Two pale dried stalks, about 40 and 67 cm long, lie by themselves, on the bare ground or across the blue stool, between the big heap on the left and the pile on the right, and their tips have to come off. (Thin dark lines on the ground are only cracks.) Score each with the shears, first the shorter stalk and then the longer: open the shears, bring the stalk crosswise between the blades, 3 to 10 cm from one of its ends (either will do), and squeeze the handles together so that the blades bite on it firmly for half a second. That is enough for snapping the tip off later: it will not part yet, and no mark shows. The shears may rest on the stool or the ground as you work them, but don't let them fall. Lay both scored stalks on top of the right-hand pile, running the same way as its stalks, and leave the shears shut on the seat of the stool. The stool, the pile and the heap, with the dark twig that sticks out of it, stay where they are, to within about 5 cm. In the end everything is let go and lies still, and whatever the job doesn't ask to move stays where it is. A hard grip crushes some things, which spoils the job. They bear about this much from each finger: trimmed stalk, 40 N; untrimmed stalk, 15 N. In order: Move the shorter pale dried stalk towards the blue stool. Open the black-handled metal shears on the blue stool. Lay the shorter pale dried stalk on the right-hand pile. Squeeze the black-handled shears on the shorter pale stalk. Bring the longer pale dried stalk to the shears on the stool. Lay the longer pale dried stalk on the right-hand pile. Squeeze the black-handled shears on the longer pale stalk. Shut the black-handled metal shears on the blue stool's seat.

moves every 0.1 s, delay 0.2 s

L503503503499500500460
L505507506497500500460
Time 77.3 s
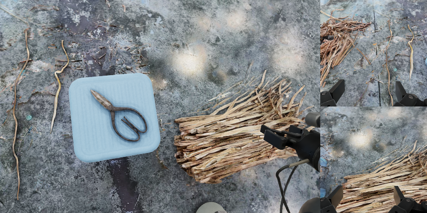C575 R605643262497589546600502502088e595595113 L382642255497588547600501505087e409593107

L512516515493501500460
L518522522491501500460
L526532531488501501460
L530537535486501502468
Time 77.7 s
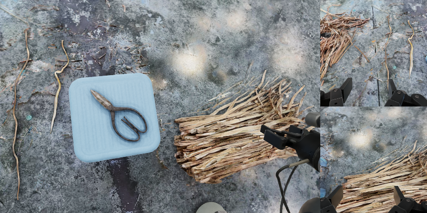C575 R605643262497589546600502502088e595595113 L385647258497591541600501504061e408588114

L534542539485501501478
L535543540486501501487
L535545538487502501500
L534545537487502502500
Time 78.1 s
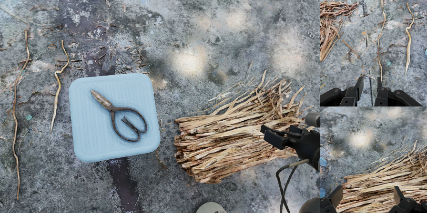C575 R605643262497589546600502502088e595595113 L397664272496598521600504501026e405572141

L533545538487501502500
L533546537488501502500
L535547535489501502500
L535547534490501502500
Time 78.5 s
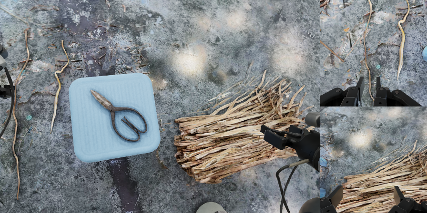C575 R605643262497589546600502502088e595595113 L412683286494600503600506497024e405569176

L535547532490501502500
L535548531490501502500
L533548524491502502500
L531546520492502502500
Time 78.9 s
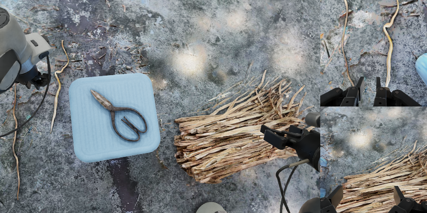C575 R605643262497589546600502502088e595595113 L427704299492599488600507495024e406578206

L515542507496501502500
L502540499
L494528494
L497518496
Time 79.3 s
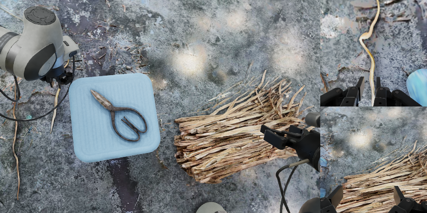C575 R605643262497589546600502502088e595595113 L437723304490597479599509492024e410592224

L499506500
L499502500
hold
hold
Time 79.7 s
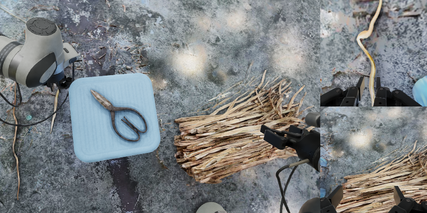C575 R605643262497589546600502502088e595595113 L436729303490597480599509492024e410594226

hold
L500504501
L500508501
L500511500
L500511500
L500508500
L500508500
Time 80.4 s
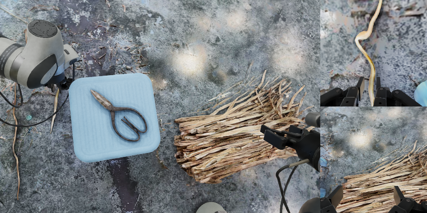C575 R605643262497589546600502502088e595595113 L436732303490597480599509492024e410595227

L500506500
L499506500
L499506500
L499506499
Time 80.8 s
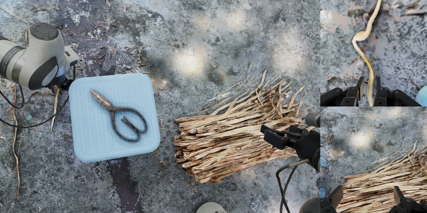C575 R605643262497589546600502502088e595595113 L436735303490597480599509492024e410596228

L500504499
hold
hold
hold
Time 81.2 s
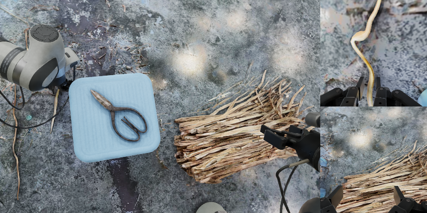C575 R605643262497589546600502502088e595595113 L435737302490597480599509492024e410597229

L500500500500500500485
L500500500500500500485
L500500500500500500488
hold
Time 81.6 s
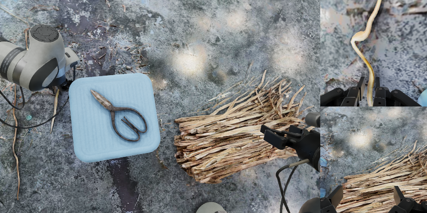C575 R605643262497589546600502502088e595595113 L435737302490597480599509492017e410597229

L500493500
L500487500
L498470498
L498460496500501499500
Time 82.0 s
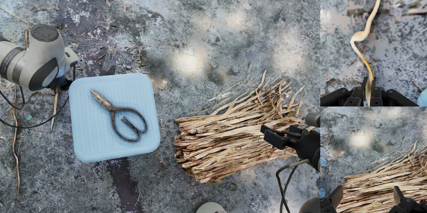C575 R605643262497589546600502502088e595595113 L435735303490597480599509492010e410596228

L491446489502503497500
L486439484504505497500
L485436476506506497500
L490436474506507497500
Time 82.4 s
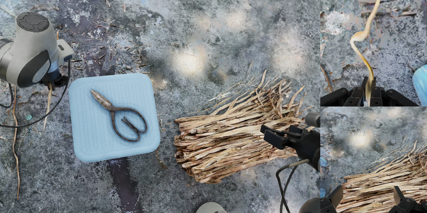C575 R605643262497589546600502502088e595595113 L433717301490598483599508489010e409586218

L499439469506508497500
L504440468507508497500
L515444463507510498500
L521447459507511499500
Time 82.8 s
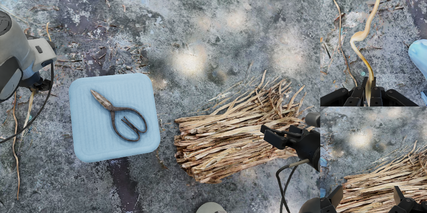C575 R605643262497589546600502502088e595595113 L429693293492599492598507480010e407573195

L528454455507511500500
L531459454507511500500
L535468450506513500500
L538474448506514501500
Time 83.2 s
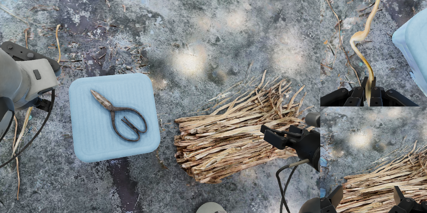C575 R605643262497589546600502502088e595595113 L439668275493600507593509464010e407568162

L540484446505514501500
L541490445505514502500
L541497445504514502500
L542501445504514503500
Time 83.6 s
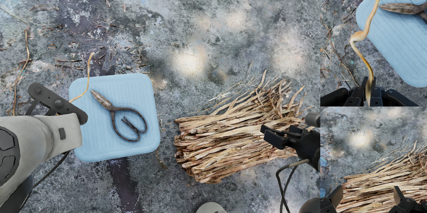C575 R605643262497589546600502502088e595595113 L455658254493598517584515447010e403572139

L541509445503514503500
L541515446502513503500
L538525448501513503500
L537530450501513503500
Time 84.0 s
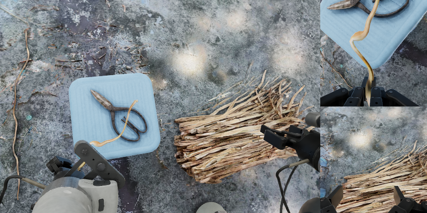C575 R605643262497589546600502502088e595595113 L473659231494597524569521431010e397577128

L531541453499511503500
L527547457498509504500
L519557466495506505500
L514562471493504506500
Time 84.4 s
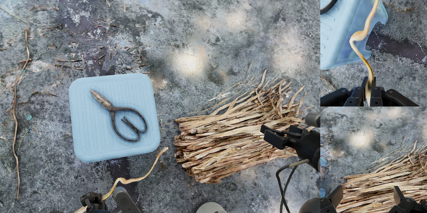C575 R605643262497589546600502502088e595595113 L486670212493596526556525421010e395577128

L506567478491501506500
L503567481490500506500
L498568483489499506500
L496568485488498506500
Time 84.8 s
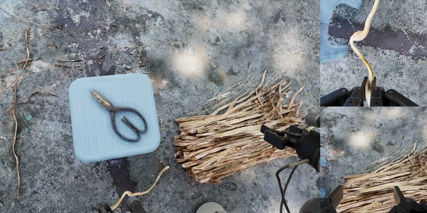C575 R605643262497589546600502502088e595595113 L491698198485598515549520415010e409572145

L497561489489498504500
L499553492491498502500
L500538498497499501500
L501527499
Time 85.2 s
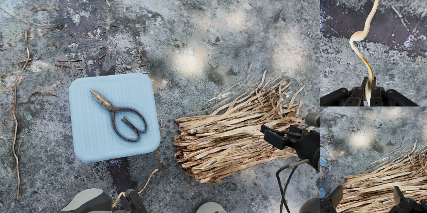C575 R605643262497589546600502502088e595595113 L488725191478598498550509414010e424572181

L504515500
L501513500
L501508502
L501503501
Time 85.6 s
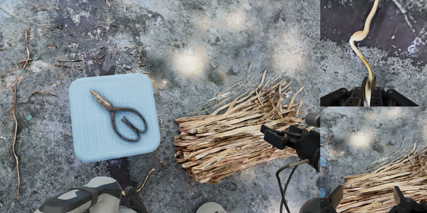C575 R605643262497589546600502502088e595595113 L488735190477597497550509414010e430578197

L502499499
hold
hold
hold
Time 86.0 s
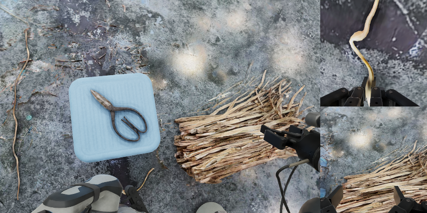C575 R605643262497589546600502502088e595595113 L488736191477597497550509414010e431580199

hold
L500499500499500500516
L500499500499500500516
R495502499499501500460 L501494500500500500514
R490503497498502500460 L502488500500500500505
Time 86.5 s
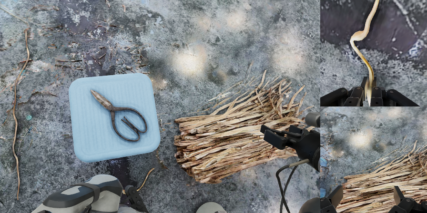C575 R605643262497589546600502502088e595595113 L489736191477597497550509414016e431579198

R475508493495505500460 L505472502500501500500
R465511490493507501460 L505461504
R450517485491510500460 L499448513500505503500
R443520483490511500467 L492442520500509505500
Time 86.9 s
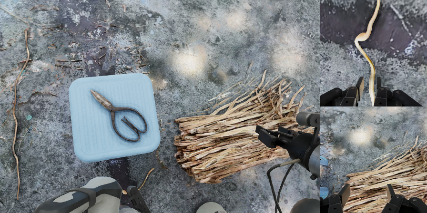C575 R599645260499591542600502497063e594595113 L490729192478597497550509414026e427576191

R437525479490512500476 L487437526498509504500
R438526477491513501485 L484438525497509501500
R439528473493513501494 L480440525495509498500
R439529472494513500500 L478441527494509497500
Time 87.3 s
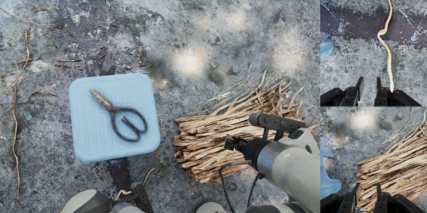C575 R575654252504596529598502480028e592593114 L487705201472596500539511409026e419570161

R442531470495513501500 L476444531493508495500
R444533469495513501500 L476445532493509494500
R445534468496513502500 L477449536493511493500
R445535466497512502500 L478452541493512492500
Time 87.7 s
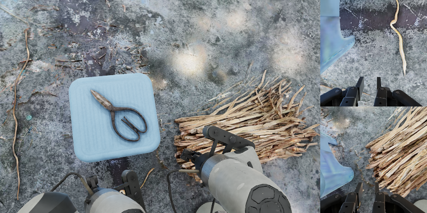C575 R551667240508598519592500462025e592592116 L478681213477597496527503404026e411572141

R447536466498512502500 L487462552494515491500
R448537465499513502500 L497469557495519491500
R448539464499513503500 L518479558498523493500
R450540464499513504500 L532483555500526495500
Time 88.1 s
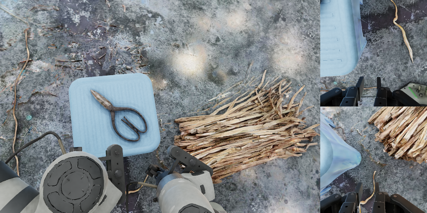C575 R530682226508599513584500445025e590589119 L471663231488599491506492401026e407571144

R452541463498514504500 L543487548502527496500
R453541462498514504500 L544489546502527495500
R454541461499514506500e474499507 L541491540502525495500
R455541460499515507500e474503503 L537492535502523496500
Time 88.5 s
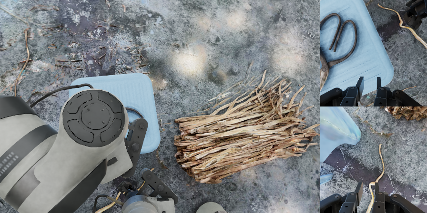C575 R510698210506599510571503430025e585586123 L484656253493600495468493406026e411568165

R462539462499514507500 L529497526502519497500
R466536466499513507500 L524502521502515497500
R479538483499508504500 L512519512501508498500
R490543495500503501500 L505532506501503499500
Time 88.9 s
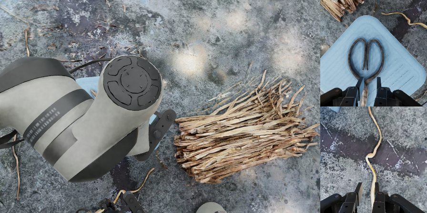C575 R494714193498600508554508416025e575587125 L498654265498600499440498420026e416569179

R495533503 L500532502
R495521502 L501520502
R497508498 L500506502
R499504499 L500502501
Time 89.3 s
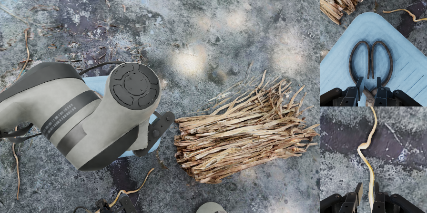C575 R490728191497600508549508413025e564590127 L500664267500600500436500424026e417570184

hold
hold
hold
hold
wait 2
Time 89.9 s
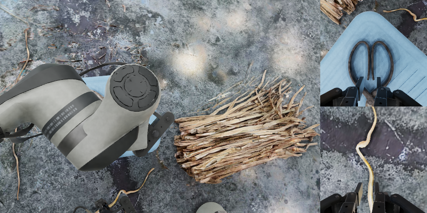C575 R490730191496600508550509414025e562591127 L500665267500600500436500424026e417571184

hold
R499504500 L501503501
R499507499500498500500 L501507500
R499511500 L501510500
R499511500 L501510499500499500500
R499510501 L501508499
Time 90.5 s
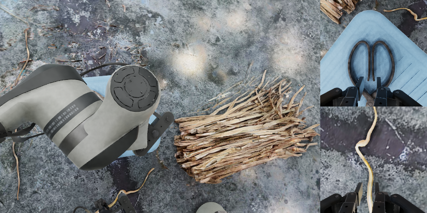C575 R489731191496600507551508414025e561591127 L501667268500600500436500424026e417571184

R499509500 L501507499
R499506500 L500505500
R499506500 L500505500
R499506501 L500505500
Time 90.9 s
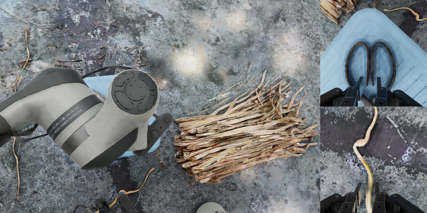C575 R489735191496600507551508414025e558593126 L501670267500600500436500423026e418571185

R500507501 L500506500
R499505501 L501503500
R499502499
hold
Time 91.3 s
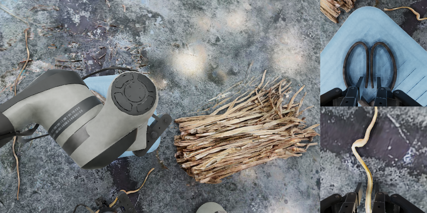C575 R489737191496600508551508414025e556595126 L501672267500600500436500423026e418571186

hold
hold
R500500500500499501485 L500500500500500500474
R500499500500499501485 L500500500500500500474
R501499500500500500488 L500500500500500500476
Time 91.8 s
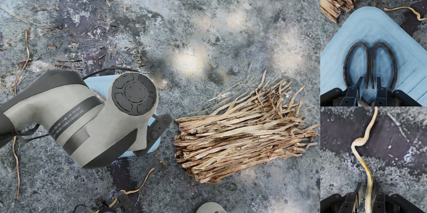C575 R489738191496600508551509415024e556595126 L501672267500600500436500423024e418571186

L499500500500500500483
L499494500500499500484
L500487500500498500484
L500480500500491500490
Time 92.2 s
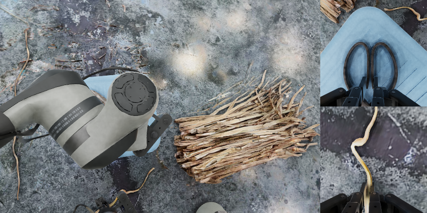C575 R489738191496600508551509415010e556595126 L501672267500600500436500423016e418571186

L500479500500484500490
L500480500500477500490
L501479501500473499490
R500494500 L502479500500472499490
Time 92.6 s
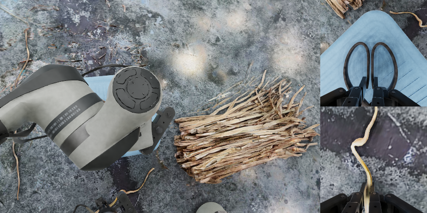C575 R489738191496600508551509415010e556595126 L501666267499600500451500413016e417571184

R500487500 L501480499501472499490
R501470500 L502485500500472499490
R501457501499500500500 L501486500500472499490
R502442507493502503500 L501489501500472499490
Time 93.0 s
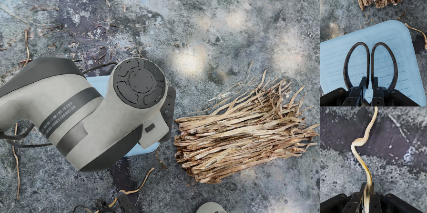C575 R489735191495600508552509415010e558594126 L501659268500600501486501401016e417570183

R502435513489503505500 L503491501500472499490
R507430519486503508500 L503493500500472499490
R508428518487502510500 L502493501500472499490
R512426515488502513500 L502495502500472499490
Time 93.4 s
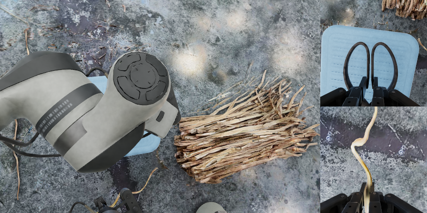C575 R489711195490599498549503413010e574582133 L501654268501600501533501406016e417570183

R515424517488502514500 L502496501499472499490
R519427516488501516500 L503497502499471499490
R521434517489501516500 L503496501499471499490
R525435518490501518500 L504497501500472499490
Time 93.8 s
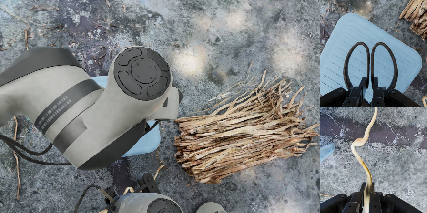C575 R493681203472594481546496411010e590579131 L502653269501600501570500428016e417570184

R527436519491501519500 L503498501500472499490
R533441523491502520500 L503499502500472499490
R538445527490503520500 L503499503500472499490
R544454534490504520500 L504499502499472499490
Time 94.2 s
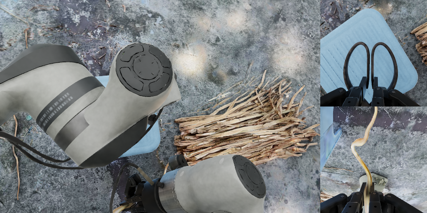C575 R503654211448580469545494411010e598581129 L503653269502600501593499464016e417571185

R546460538490504520500 L504499502499472499490
R546471545490505519500 L503500502499472499490
R546476549490506518500 L503500502500472499490
R545483554489507516500 L504500501500472499490
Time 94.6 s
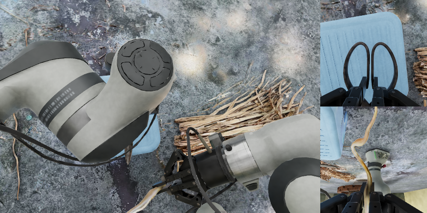C575 R521636225425556463540493409010e600577136 L503653270502600501600498506016e418571186

R543487556489507515500 L504501502500472499490
R536493562489508514500 L503502503499471499490
R531496565488508513500 L503502503499471499490
R524499568487508510500 L504502502500472499490
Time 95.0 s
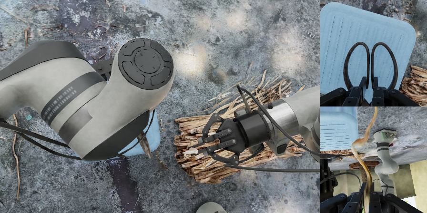C575 R540630248411530466531486406010e600569159 L504654271502600502588498547016e418571187

R520500571486508509500 L504503501500472500490
R515501572486508507500 L504505502500472500490
R513502570486508507500 L503507503500472500490
R510501560488507506500 L503508504500472499490
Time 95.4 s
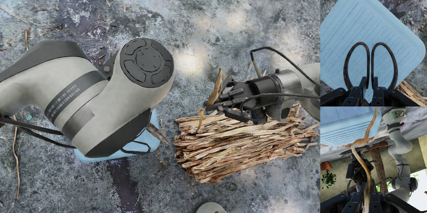C575 R550632276404511474522470407010e600569190 L505656271501600501560498580016e419572188

R507501551489506505500 L503509503500472500490
R492499531493504503500 L503511503499472500490
R477497517497502502500 L503512503499472500490
R473497504 L503511503500474500490
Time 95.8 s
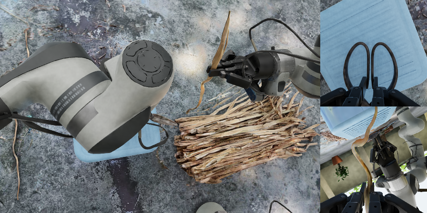C575 R553634298402499482516455412010e599575209 L506660273501600501522499598016e420573190

R480498501 L502510502500477500490
R494497499 L502514500500486500490
R499497500 L501518501500494500490
R500497502 L501517502
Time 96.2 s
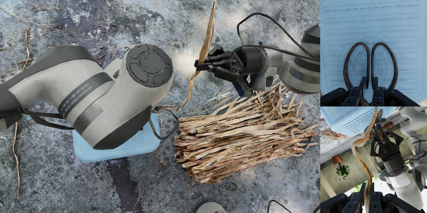C575 R545634300402498482516453413010e598576211 L507665273500600500487500599016e421574192

R499497502 L502511501
R499498501 L501503501
hold
L500498501
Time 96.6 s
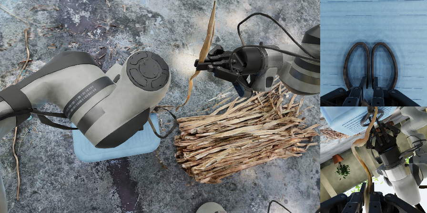C575 R545634300401498483516454413010e598576210 L507672273500600499483500599016e422574194

L500498501
L500498501
hold
hold
hold
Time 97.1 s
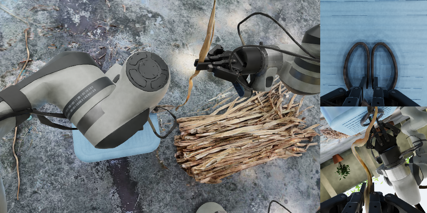C575 R544633300401498483516454413010e598576210 L507671274500600500483500599016e422574194

hold
L500502500500500500526
L501503499500500500526
L501504500500500500537
L500505500500499500529
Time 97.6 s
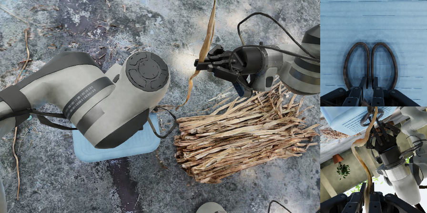C575 R544633300401498483516454413010e598576210 L507671274500600500483500599020e422574193

L499506500500499500529
L500506499500500500520
L501506498500500500519
L501506498500500500510
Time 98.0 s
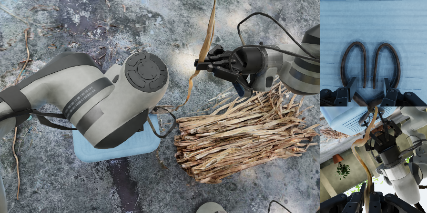C575 R544633300401498483516454413010e598576210 L507672274500600500483500598051e422574194

L501507498499500500516
L501507498499500500509
L501507499499500500517
L502506499500500500509
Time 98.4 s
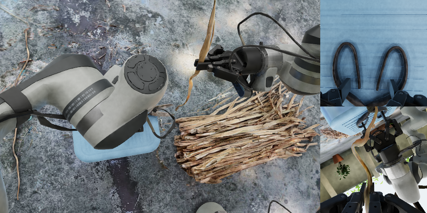C575 R544633300401498483516454413010e598576210 L507673274500600501483499599070e422574194

L502505499500500500508
L501504499
L500503499
L500503499
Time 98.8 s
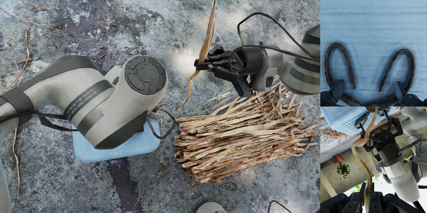C575 R544633300401498483516454413010e598576210 L507674274500600501483499599088e422575194

L501502500
hold
hold
hold
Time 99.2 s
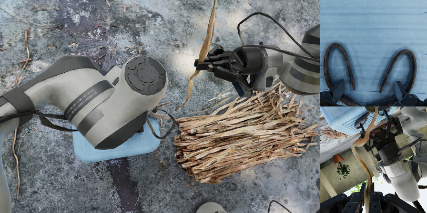C575 R544633300401498483516454413010e598575210 L507675274500600500483500599088e422575194

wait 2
R496500498
R491500497499500499500
R481501494 L500499500500500500495
R475501493500500498500 L499497500500500500495
R473501493 L499496500500500500490
R475500496 L498496499500500500494
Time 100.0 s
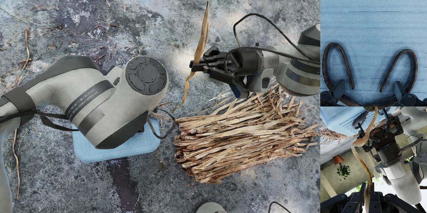C575 R541633299401499483516453413010e597575208 L507675274500600500483500599086e422575194

R482500498 L498496499500500500489
R486501498 L498496498499500500494
R494500499 L498497498499500500487
R498500500 L499496499499500500492
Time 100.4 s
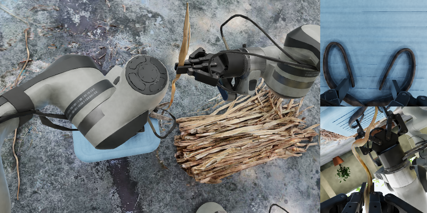C575 R530634297401500483515453413010e595573205 L507674274500600501483499598074e422575194

L499496499500500500486
L498496499500500500492
L498497499500500500477
L498499500500500500484
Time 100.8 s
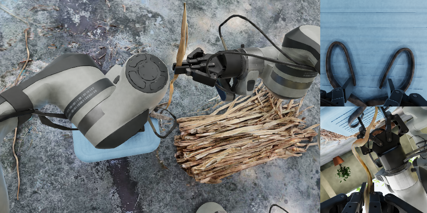C575 R529634297401500483515453413010e595573205 L507673274500600500483500598059e422575194

L498499500500500501460
L497501500500500501460
L498500500500500500460
L498500500500500500467
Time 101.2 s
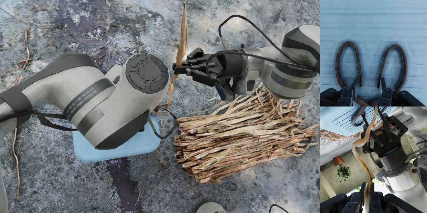C575 R529634297401500483515453413010e595573205 L507672274500600501482499598036e422574193

L498500499499500500474
L498500499499500500475
L498500499499500500475
L498500499
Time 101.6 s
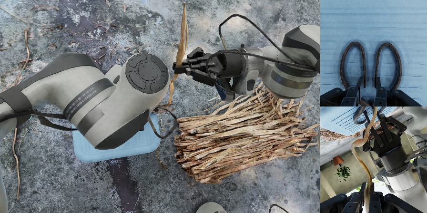C575 R529634297401500483515453413010e595573205 L507672274501600501483500598024e422574193

hold
hold
hold
hold
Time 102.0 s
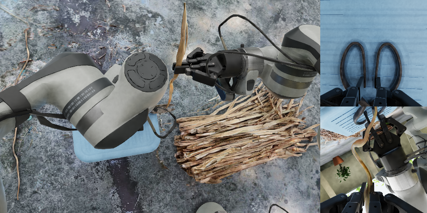C575 R529634297401500483515453413010e595573205 L507672274500600500483500598024e422574193

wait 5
L500501500500500500517
L500501500500500500517
L500502500500500500529
L503501501501500500523
L504501501501501500523
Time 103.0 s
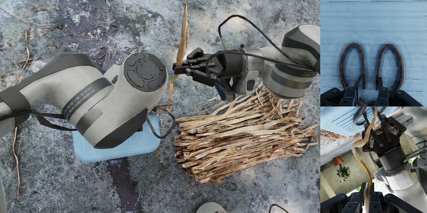C575 R529634297401500483515453413010e595573205 L506673273500600499482501598035e422574193

L503502501501501500514
L503503502501500500515
L503503501501500499508
R506499501 L503503501501500499514
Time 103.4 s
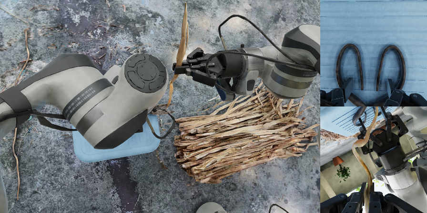C575 R530634297401500483515453413010e595573205 L506673273499600500483500599063e422574193

R512500502 L503503501500500499507
R528500504 L504502501500500500515
R539501505 L504502501500500500509
R542505501504499494500 L504502501501500500508
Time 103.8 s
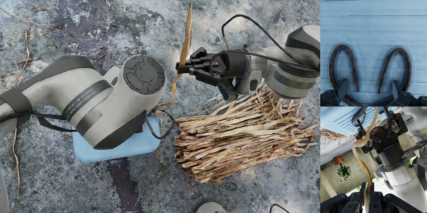C575 R533634297401500484514453413010e596573205 L506675273500600500482500598079e422574194

R538509495507498488500 L503500502
R534513488511497481500 L503498502501501499492
R537517484514497478500 L503496502501501499492
R541522481515497476500 L503490501501500499494
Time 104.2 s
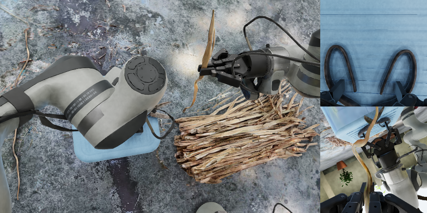C575 R549636297402512483511458410010e599573204 L506675273499600500483500598087e422575194

R541523480515497476500 L502485501
R542524480514496476500 L499473502500502500460
R544524480514495476500 L497465505500504500460
R547526479514494476500 L484473514499510500460
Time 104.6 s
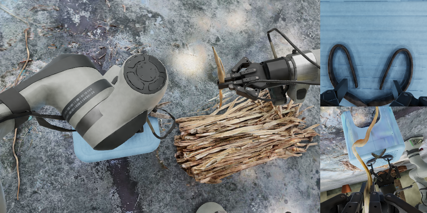C575 R566644290413548485504477403010e600569191 L506671273500600500483500599079e421574193

R549528478514494476500 L473487522499516500460
R552532476512494477500 L459499533498522500465
R554535475511494477500 L453497537498526500474
R554538474510493479500 L447496539498527500484
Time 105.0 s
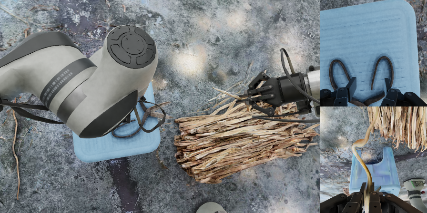C575 R587655282436577492507495400010e599568177 L497663280499600499501501600047e419573192

R552540474509493480500e501502471 L445499540499527499494
R550543474507494482500e501503477 L444506540499527499500
R549544474506494484500 L444509539499528499500
R545546474505494486500 L445518537498529499500
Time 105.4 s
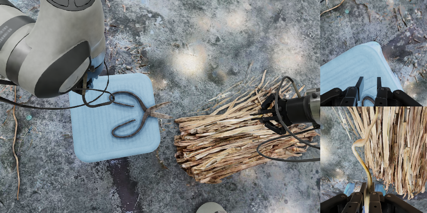C575 R606668273459591498516505401010e598568165 L476662293498600497536503593026e415574195

R543547475504494487500 L446526534498528499500
R527548483503496491500 L448535531498528498500
R516548490501497495500 L450539530498528498500
R506540498 L451542527498528498500
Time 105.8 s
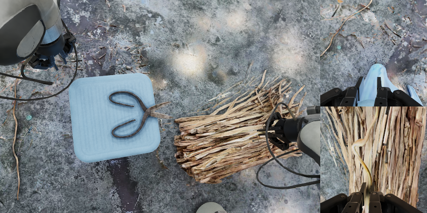C575 R627689261481598502526508404010e598568162 L449672309498600494574506567027e410577204

R503531502 L452544526499528498500
R499519503 L453546524499529498500
R500515501 L452546523499529498500
R500508501 L455547522499528498500
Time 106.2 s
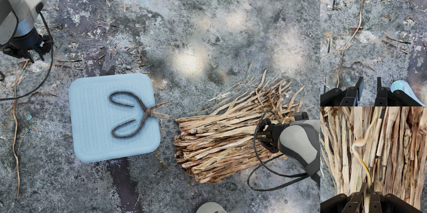C575 R629704259484599502529507404010e600568171 L427690318498600491595505530027e405583214

R500503501 L456547520499528497500
L463544516500525497500
L469541515500522498500
L484539508501513499500e496519516
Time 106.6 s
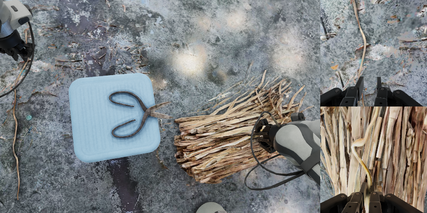C575 R629707259484599502529507404010e601567174 L408710325498599489599501490027e399592225

L495541504501506500500
L501532502
L502520502
L499505503
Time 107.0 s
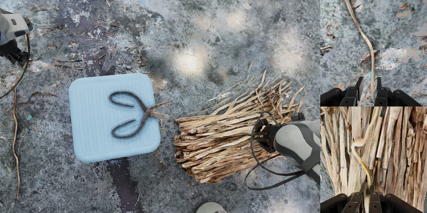C575 R629707260484599502529507404010e601568174 L401727326497599489596500473027e396599231

L500500503
L501500503
L501500503
L501500503
L501500502
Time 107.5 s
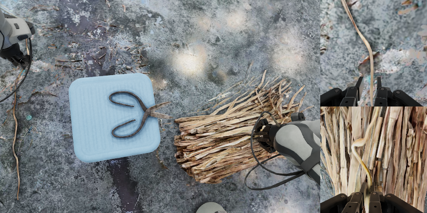C575 R629707260484599502529507404010e601568174 L401730326497599489596500473027e396601232

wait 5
L501503501
L502507502
L502510502
L501510501
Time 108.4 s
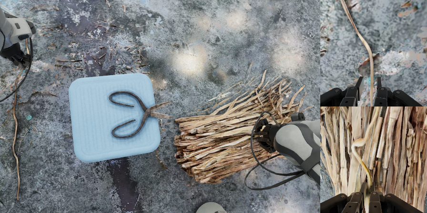C575 R629707260484599502529507404010e601568174 L401731327497599490596500473027e396601233

L500508501
L499507501
L499505501
L499505500
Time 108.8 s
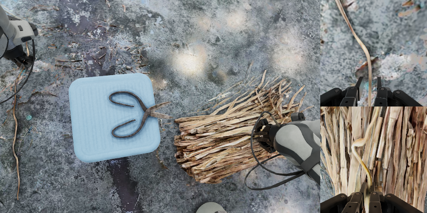C575 R629707260484599502529507404010e601568174 L402735327497599490596500473027e396603234

L500505499
L500506499
L500503499
hold
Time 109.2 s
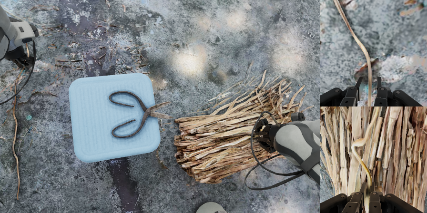C575 R629707260484599502529507404010e601568174 L402737327497599490596500473027e396604235

hold
hold
hold
hold
hold
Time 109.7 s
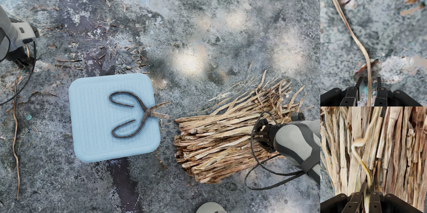C575 R629707260484599502529507404010e601568174 L402738327497599490596500473027e396605235

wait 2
R500499500500500500516 L500500500500500499474
R500499500500500500517 L499500500500500499474
R501493500500500500514 L499500500500500499477
R502487499500500500505 L500500500500500500487
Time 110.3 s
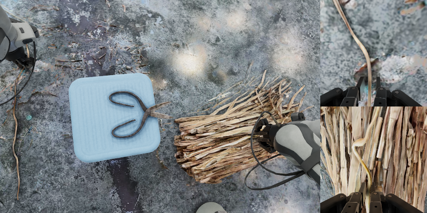C575 R629707260484599503529507404013e601568174 L401737327497599490596500473024e396605235

R502470499499501500508 L501493500500500500495
R501459499498501499508 L501487500
R485453507492504496507 L502470498499499500500
R471456514486506494500 L504458497498498500500
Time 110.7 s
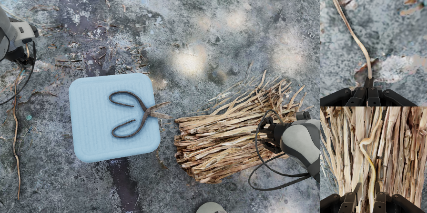C575 R630699260484599503528507404032e600568169 L401736327497599490596500472002e396603234

R457456521483507492500 L513444492496494500498
R456452521484509491500 L520438488494491500498
R455450517485509489500 L527436485493490500498
R452450516486508488500 L528436485494490500498
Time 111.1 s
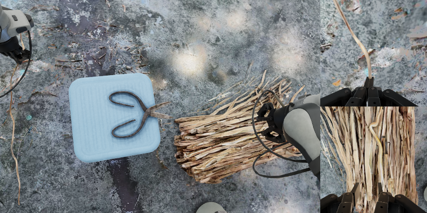C575 R619683265490599488521491403035e596568166 L404721326498599488597499477002e397597229

R451452516487509488500 L528438484494489500498
R451452516488509488500 L529438483495489500498
R451452514489509487500 L533439483496488500498
R449452513490509486500 L535441483497487500498
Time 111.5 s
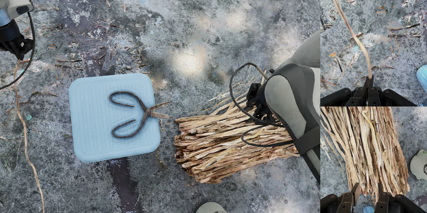C575 R598663272502595470506470405035e593567176 L415694320500598479600498492002e401588221

R449452511490510486500 L541445484498485501498
R448451510491510487500 L545448487499483502498
R448451509492510487500 L551453487501482503498
R447451507493510486500 L552455487502481503498
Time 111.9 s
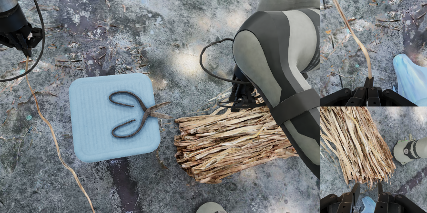C575 R573642277515587454484456412035e589570195 L433666312505597476599499515002e406582214

R448453503495510486500 L554458488504479503498
R453458503496510487500 L555459488504479503498
R472473501498507492500 L532477493502488502498
R478478502499506494500 L530480493502488501498
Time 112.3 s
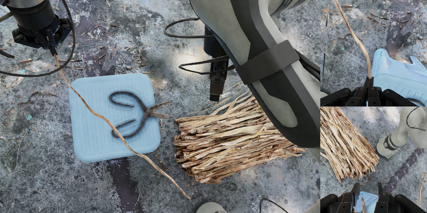C575 R551624279524579444463454419035e581580216 L456647307507598483590501543002e411579209

R477477502500507494500 L535476494503483502498
R479483496500505494500 L545469489505484502498
R487495492500505495500e486513508 L536474488504487502498
R500513484500503498500 L515488497502491501498
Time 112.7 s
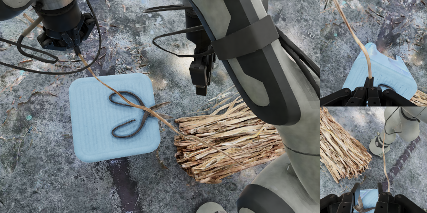C575 R541615279526576440453456423035e572591228 L472637304508599489579501561002e415579206

R511524478 L510493500501495500498
R514526477e531448448 L506496500
R509526480e519467461
R505514490 L497501501
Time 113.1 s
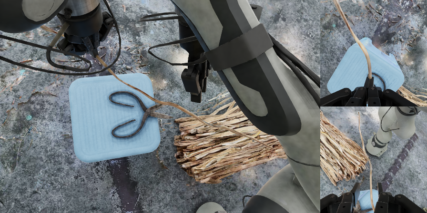C575 R540618274526575439450457425035e573587223 L481631301508599493572499569002e417578204

R502501499
R501498501
hold
hold
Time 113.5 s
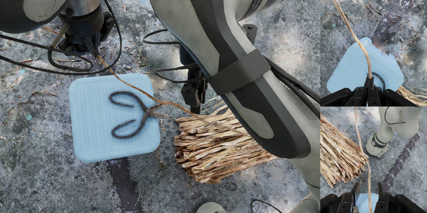C575 R542623270526575440450457425035e577580214 L480631301508599493572499570002e417578204

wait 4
R503504497500500500491
R505507494501499500491
R508516487501499500493
R510522482
R510521484
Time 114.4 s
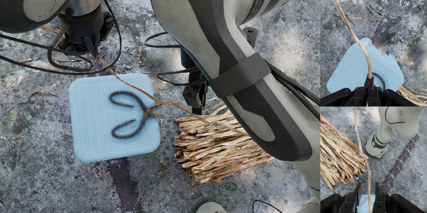C575 R543625268526575439449457425026e578578212 L480631301508599493572500570002e417578204

R507515489
R502505495500500501476
R500502498500500501476
R499501501500500501478
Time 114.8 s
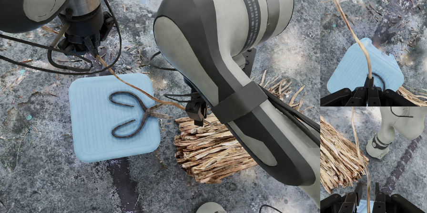C575 R546631263527575440450458425025e581574205 L480631301508599493572500570002e417578204

R500501501500500501488
hold
hold
hold
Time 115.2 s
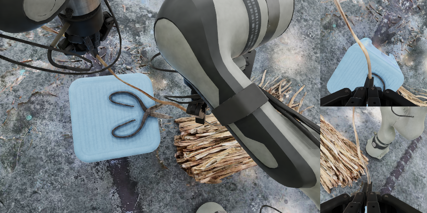C575 R546632263527575440450457424003e581574204 L480631301507599493572500570002e417578205

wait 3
L500500500500500500540
L500500500500500500540
L500499500500500500540
L500499500500500500531
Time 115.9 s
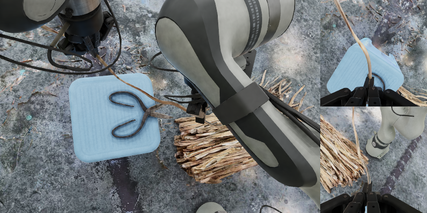C575 R546632263526575440450457425003e581574204 L480631301507599493572500570008e417578205

L499493501500500500522
L499488501500500500513
R503503501499501501498 L498474503
R506507503 L498465504
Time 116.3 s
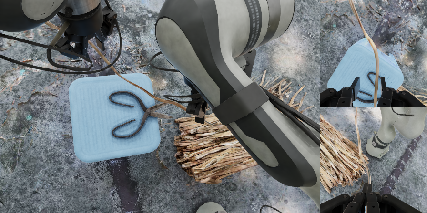C575 R546632263526576440450457425003e581574204 L480629301508599493572499570042e418579205

R513517510496504505498 L501472502499497501528
R517524514494505508498 L504485498499494502528
R525530521493507515498 L513507493499489503525
R529531525495507519498 L517516488500485503516
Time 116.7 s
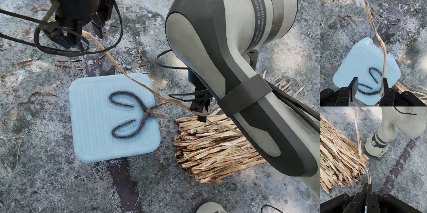C575 R550636265521574436449452428003e583574205 L480618301507599492570500572051e419581208

R527522523498507524498 L523527480501480504507
R522515521500505527498 L526531475501475504500
R513506515503502528498 L530535470501473504500
R509502511505499528498 L530537470502473504500
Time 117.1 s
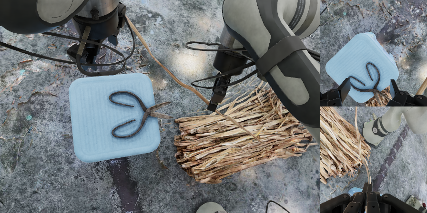C575 R561647274492572431460434436003e589576210 L488625295504600493549504587071e420579204

R502497506508497527498 L529538469503473503500
R499493504509496526498 L527537469504473502500
R495490501510495526498 L522533472504475501500
R494490500511494526498 L517530477503478501500
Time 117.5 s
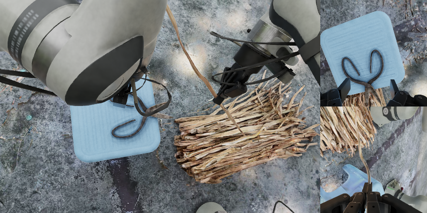C575 R564647279464568436491429430003e595575209 L500640282501600496510504599071e421575195

R493490499512494525498 L510532488502487501500
R492488498512494524498 L505537495502494500500
R490487497513494524498 L501531501
R491487497513494525498 L500520501
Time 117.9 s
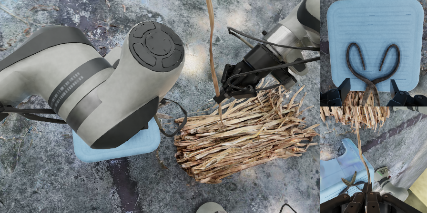C575 R561642279445561443522444420003e597573204 L507653273500600500484500599071e421573190

R491489496512495524498 L500505502
R491489496511495522498 L500501502
R480494495507497514498
R470496494504499507498
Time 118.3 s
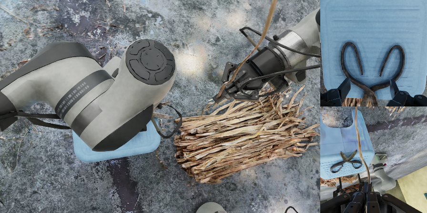C575 R557637278430548448544472415003e598572201 L507660273500600500482500598071e421573190

R471499495
R480500497
R494500500
R498500501
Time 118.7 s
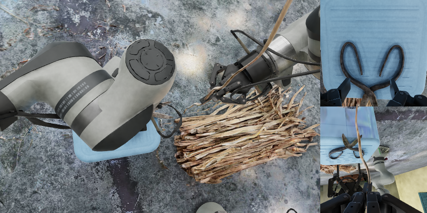C575 R548635276426544449548482414003e597571198 L507660273500600501482500598071e421573190

hold
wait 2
R495501499 L499507499500502501500
R491501497501501502498 L499513499
R482502495502502503498 L499525498500503500500
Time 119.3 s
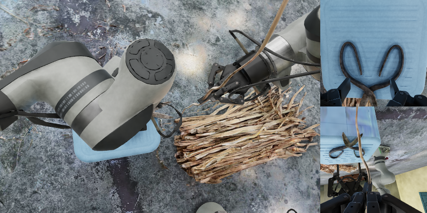C575 R546635276426544449548482414003e596571197 L507660274500600501483499599071e421573190

R477502492503503504498 L499531498500504499500
R473501493502501502498 L498528498500503499500
R473501495 L499519500
R480500498 L500506500
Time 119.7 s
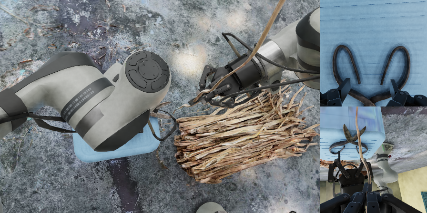C575 R539635274423542452547486413003e595570195 L506671273500600500487500599071e422574192

R486500499 L500500499
R495500499 L500497499500500500492
R498500499 L500497499500500500492
L499497499500500501486
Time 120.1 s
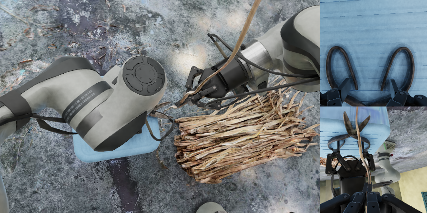C575 R531636273423542452547486413003e594570193 L506674273500600500488500599070e422574192

L499497499500500500492
L500497499500500500478
L500498500500500500484
L499499499499500500460
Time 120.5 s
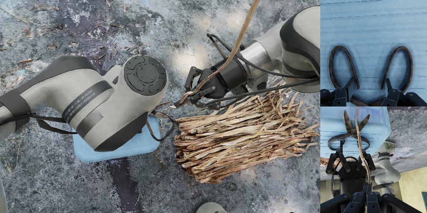C575 R531636273423542452547486413003e593569193 L506672273500600501488499599054e422574192

L499501499499500500460
L499501499500500500460
L500501499500500500466
L499502499500500500475
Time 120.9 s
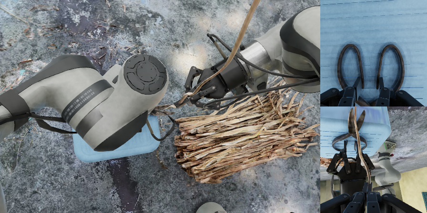C575 R531636273423542452547486413003e593569193 L506672273500600501488499599029e422574192

L499502499500500500476
L499502499500500500476
L499502499
L499502499
L499502499
L499502499
L499502499
L499502499
L499502499
L499502499
L499502499
L499502499
L499502499
L499502499
L499502499
L499502499
L499502499
L499502499
L499502499
L499502499
L499502499
L499502499499500500517
L499502499499500500517
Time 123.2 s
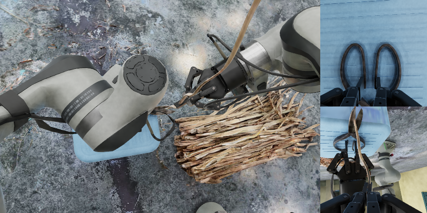C575 R531636272423542452547486413003e593569193 L507672273500600501488499599024e422574192

L499503499499500500529
L501502500500500500523
L502500500500500500523
L500501500500500500514
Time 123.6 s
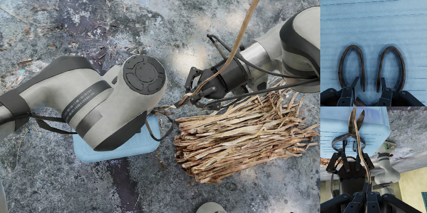C575 R531636272423542452547486413003e593569193 L506673273500600500488500599044e422574192

L500503500500500500516
L500503500500500500509
R506499501 L500501500500500500508
R512499502
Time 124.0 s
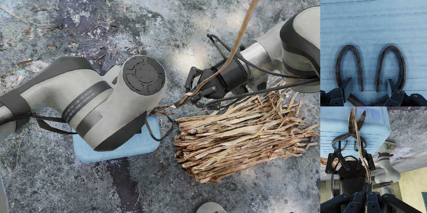C575 R531636272423542452547486413003e594569193 L506674273500600500488500599068e422574192

R529500503 L501498500
R541500503 L501497500
R554506502503500493498 L501496500500500500491
R557511501506500486498 L500496500500500500491
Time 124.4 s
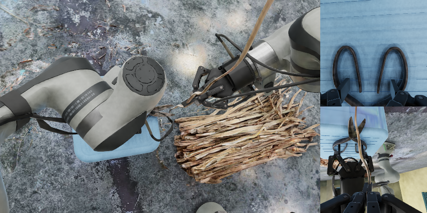C575 R536636273423542452546486412003e594570193 L506674273500600500488500599072e422574192

R560517498509500480498 L500496500500500500483
R564521496510500478498 L500497500500500500491
R568526496509499477498 L499497499500500500474
R567525495509499477498 L499498499500500500482
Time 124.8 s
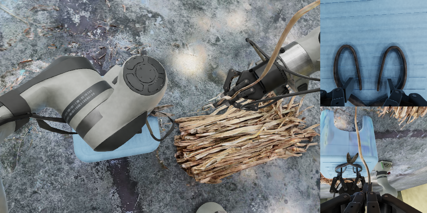C575 R559640275431558457543485411003e596569191 L506673273500600500488500599061e422574192

R566526496508499477498 L499498499500500500466
R567526495508499478498 L500499500500500500476
R566529495506498480498 L500500500499500500467
R565530495505499480498 L499500500499500500477
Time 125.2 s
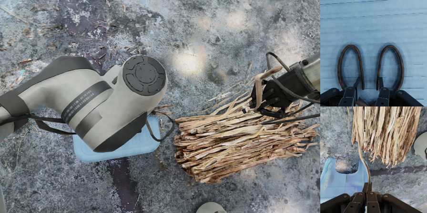C575 R588650274455583466538483409003e596568183 L506672273500600501488499599032e422574192

R563533494504499482498 L500499500500500500484
R562534494504498483498 L500499500500500500484
R562536493504498484498 L500493500500500501484
R562536493504498484498 L499487500
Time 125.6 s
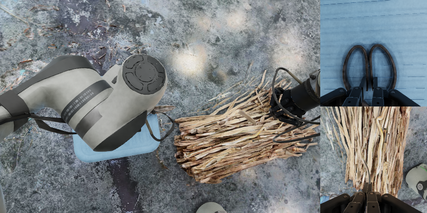C575 R615662272481594472535480408003e596567179 L506672273501600500488500599015e422574192

R562536492503498484498 L484484499
R562535492503498484498 L469487497
R563534493504498484498 L459494495
R564532492504497484498 L463497495
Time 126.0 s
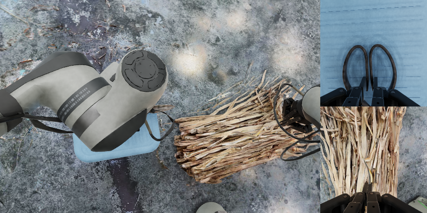C575 R644679269507597477532476408003e598568180 L502668273499600500488500599015e420573190

R560530491504497485498 L478505496
R556529492505497486498 L489509498
R538532494504497490498 L499512499
R523537496503498493498 L501511500
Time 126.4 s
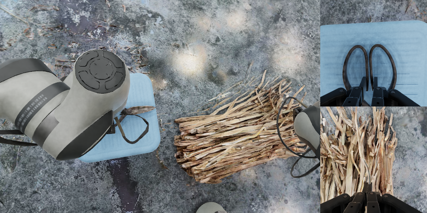C575 R667690266526595483530475408003e602568184 L489668271499600500488500599015e415570182

R507535500501499497498 L501505501
R503529501
R502519500
R502514501
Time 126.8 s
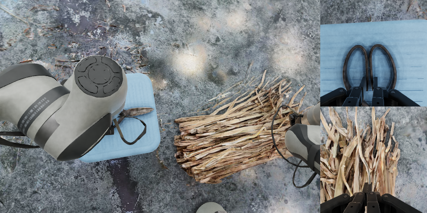C575 R677705265536592488531475408003e607570192 L489672271499600500488500599015e415570182

R502507500
R501502500
R501498500
hold
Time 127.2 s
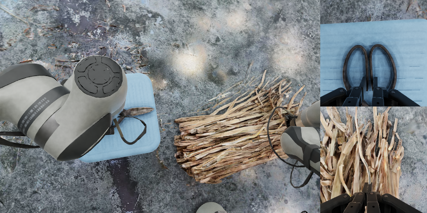C575 R678712265536592487531475408003e610572197 L489672271500600500488500599015e415570182

hold
R501499500500500500524 L500499500500500499514
R501499499500500500524 L500499500500500500510
R498494500500500500522 L500494499500500500510
R496490501500500500513 L500490499
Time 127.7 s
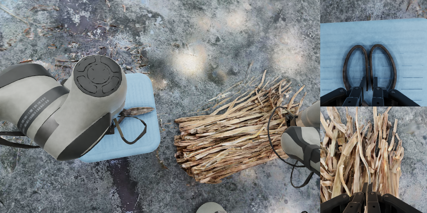C575 R678711265536592488531476408004e610572197 L489672271500600500488500599015e415570182

R490477502500500500505 L498476499
R487468503 L497467499
R489452502 L485456499
R494445500 L475454498
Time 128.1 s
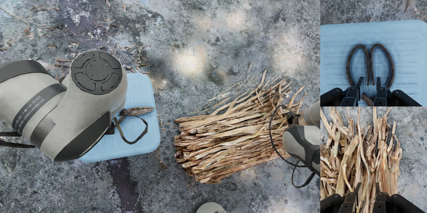C575 R676705266537592488531476408027e607570192 L489665271500600501488499599025e414569180

R498450500 L471460498
R498459500 L476467497
R498476501 L486482498
R499484500 L491489500
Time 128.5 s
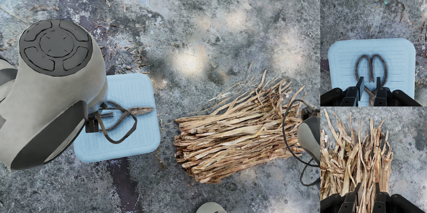C575 R674684266537592488531476408027e600568180 L480647271500600501488499599025e410568173

R499495500 L497497500
hold
hold
hold
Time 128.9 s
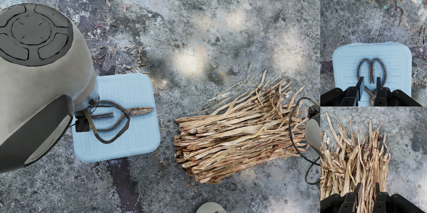C575 R674678266537592488531476408027e599567177 L477643271500600501488499599025e409568171

hold
hold
hold
hold
hold
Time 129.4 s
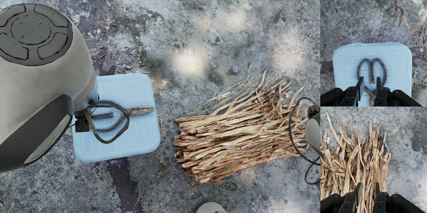C575 R674678266536592488531476408027e599567177 L476643270500600500488500599025e409568171

hold
hold
hold
hold
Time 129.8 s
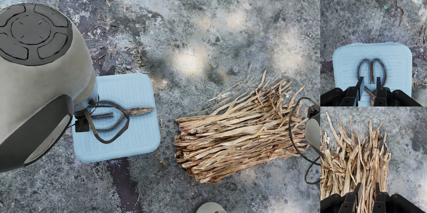C575 R674678266536592488531476408027e599567177 L476643270500600500488500599025e409568171

hold
hold
hold
hold
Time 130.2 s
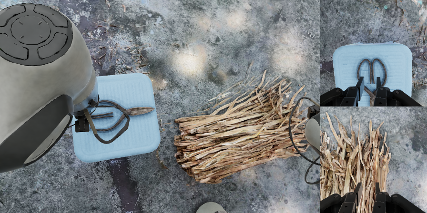C575 R674678266536592488531476408027e599567177 L476643270500600500488500599025e409568171

done
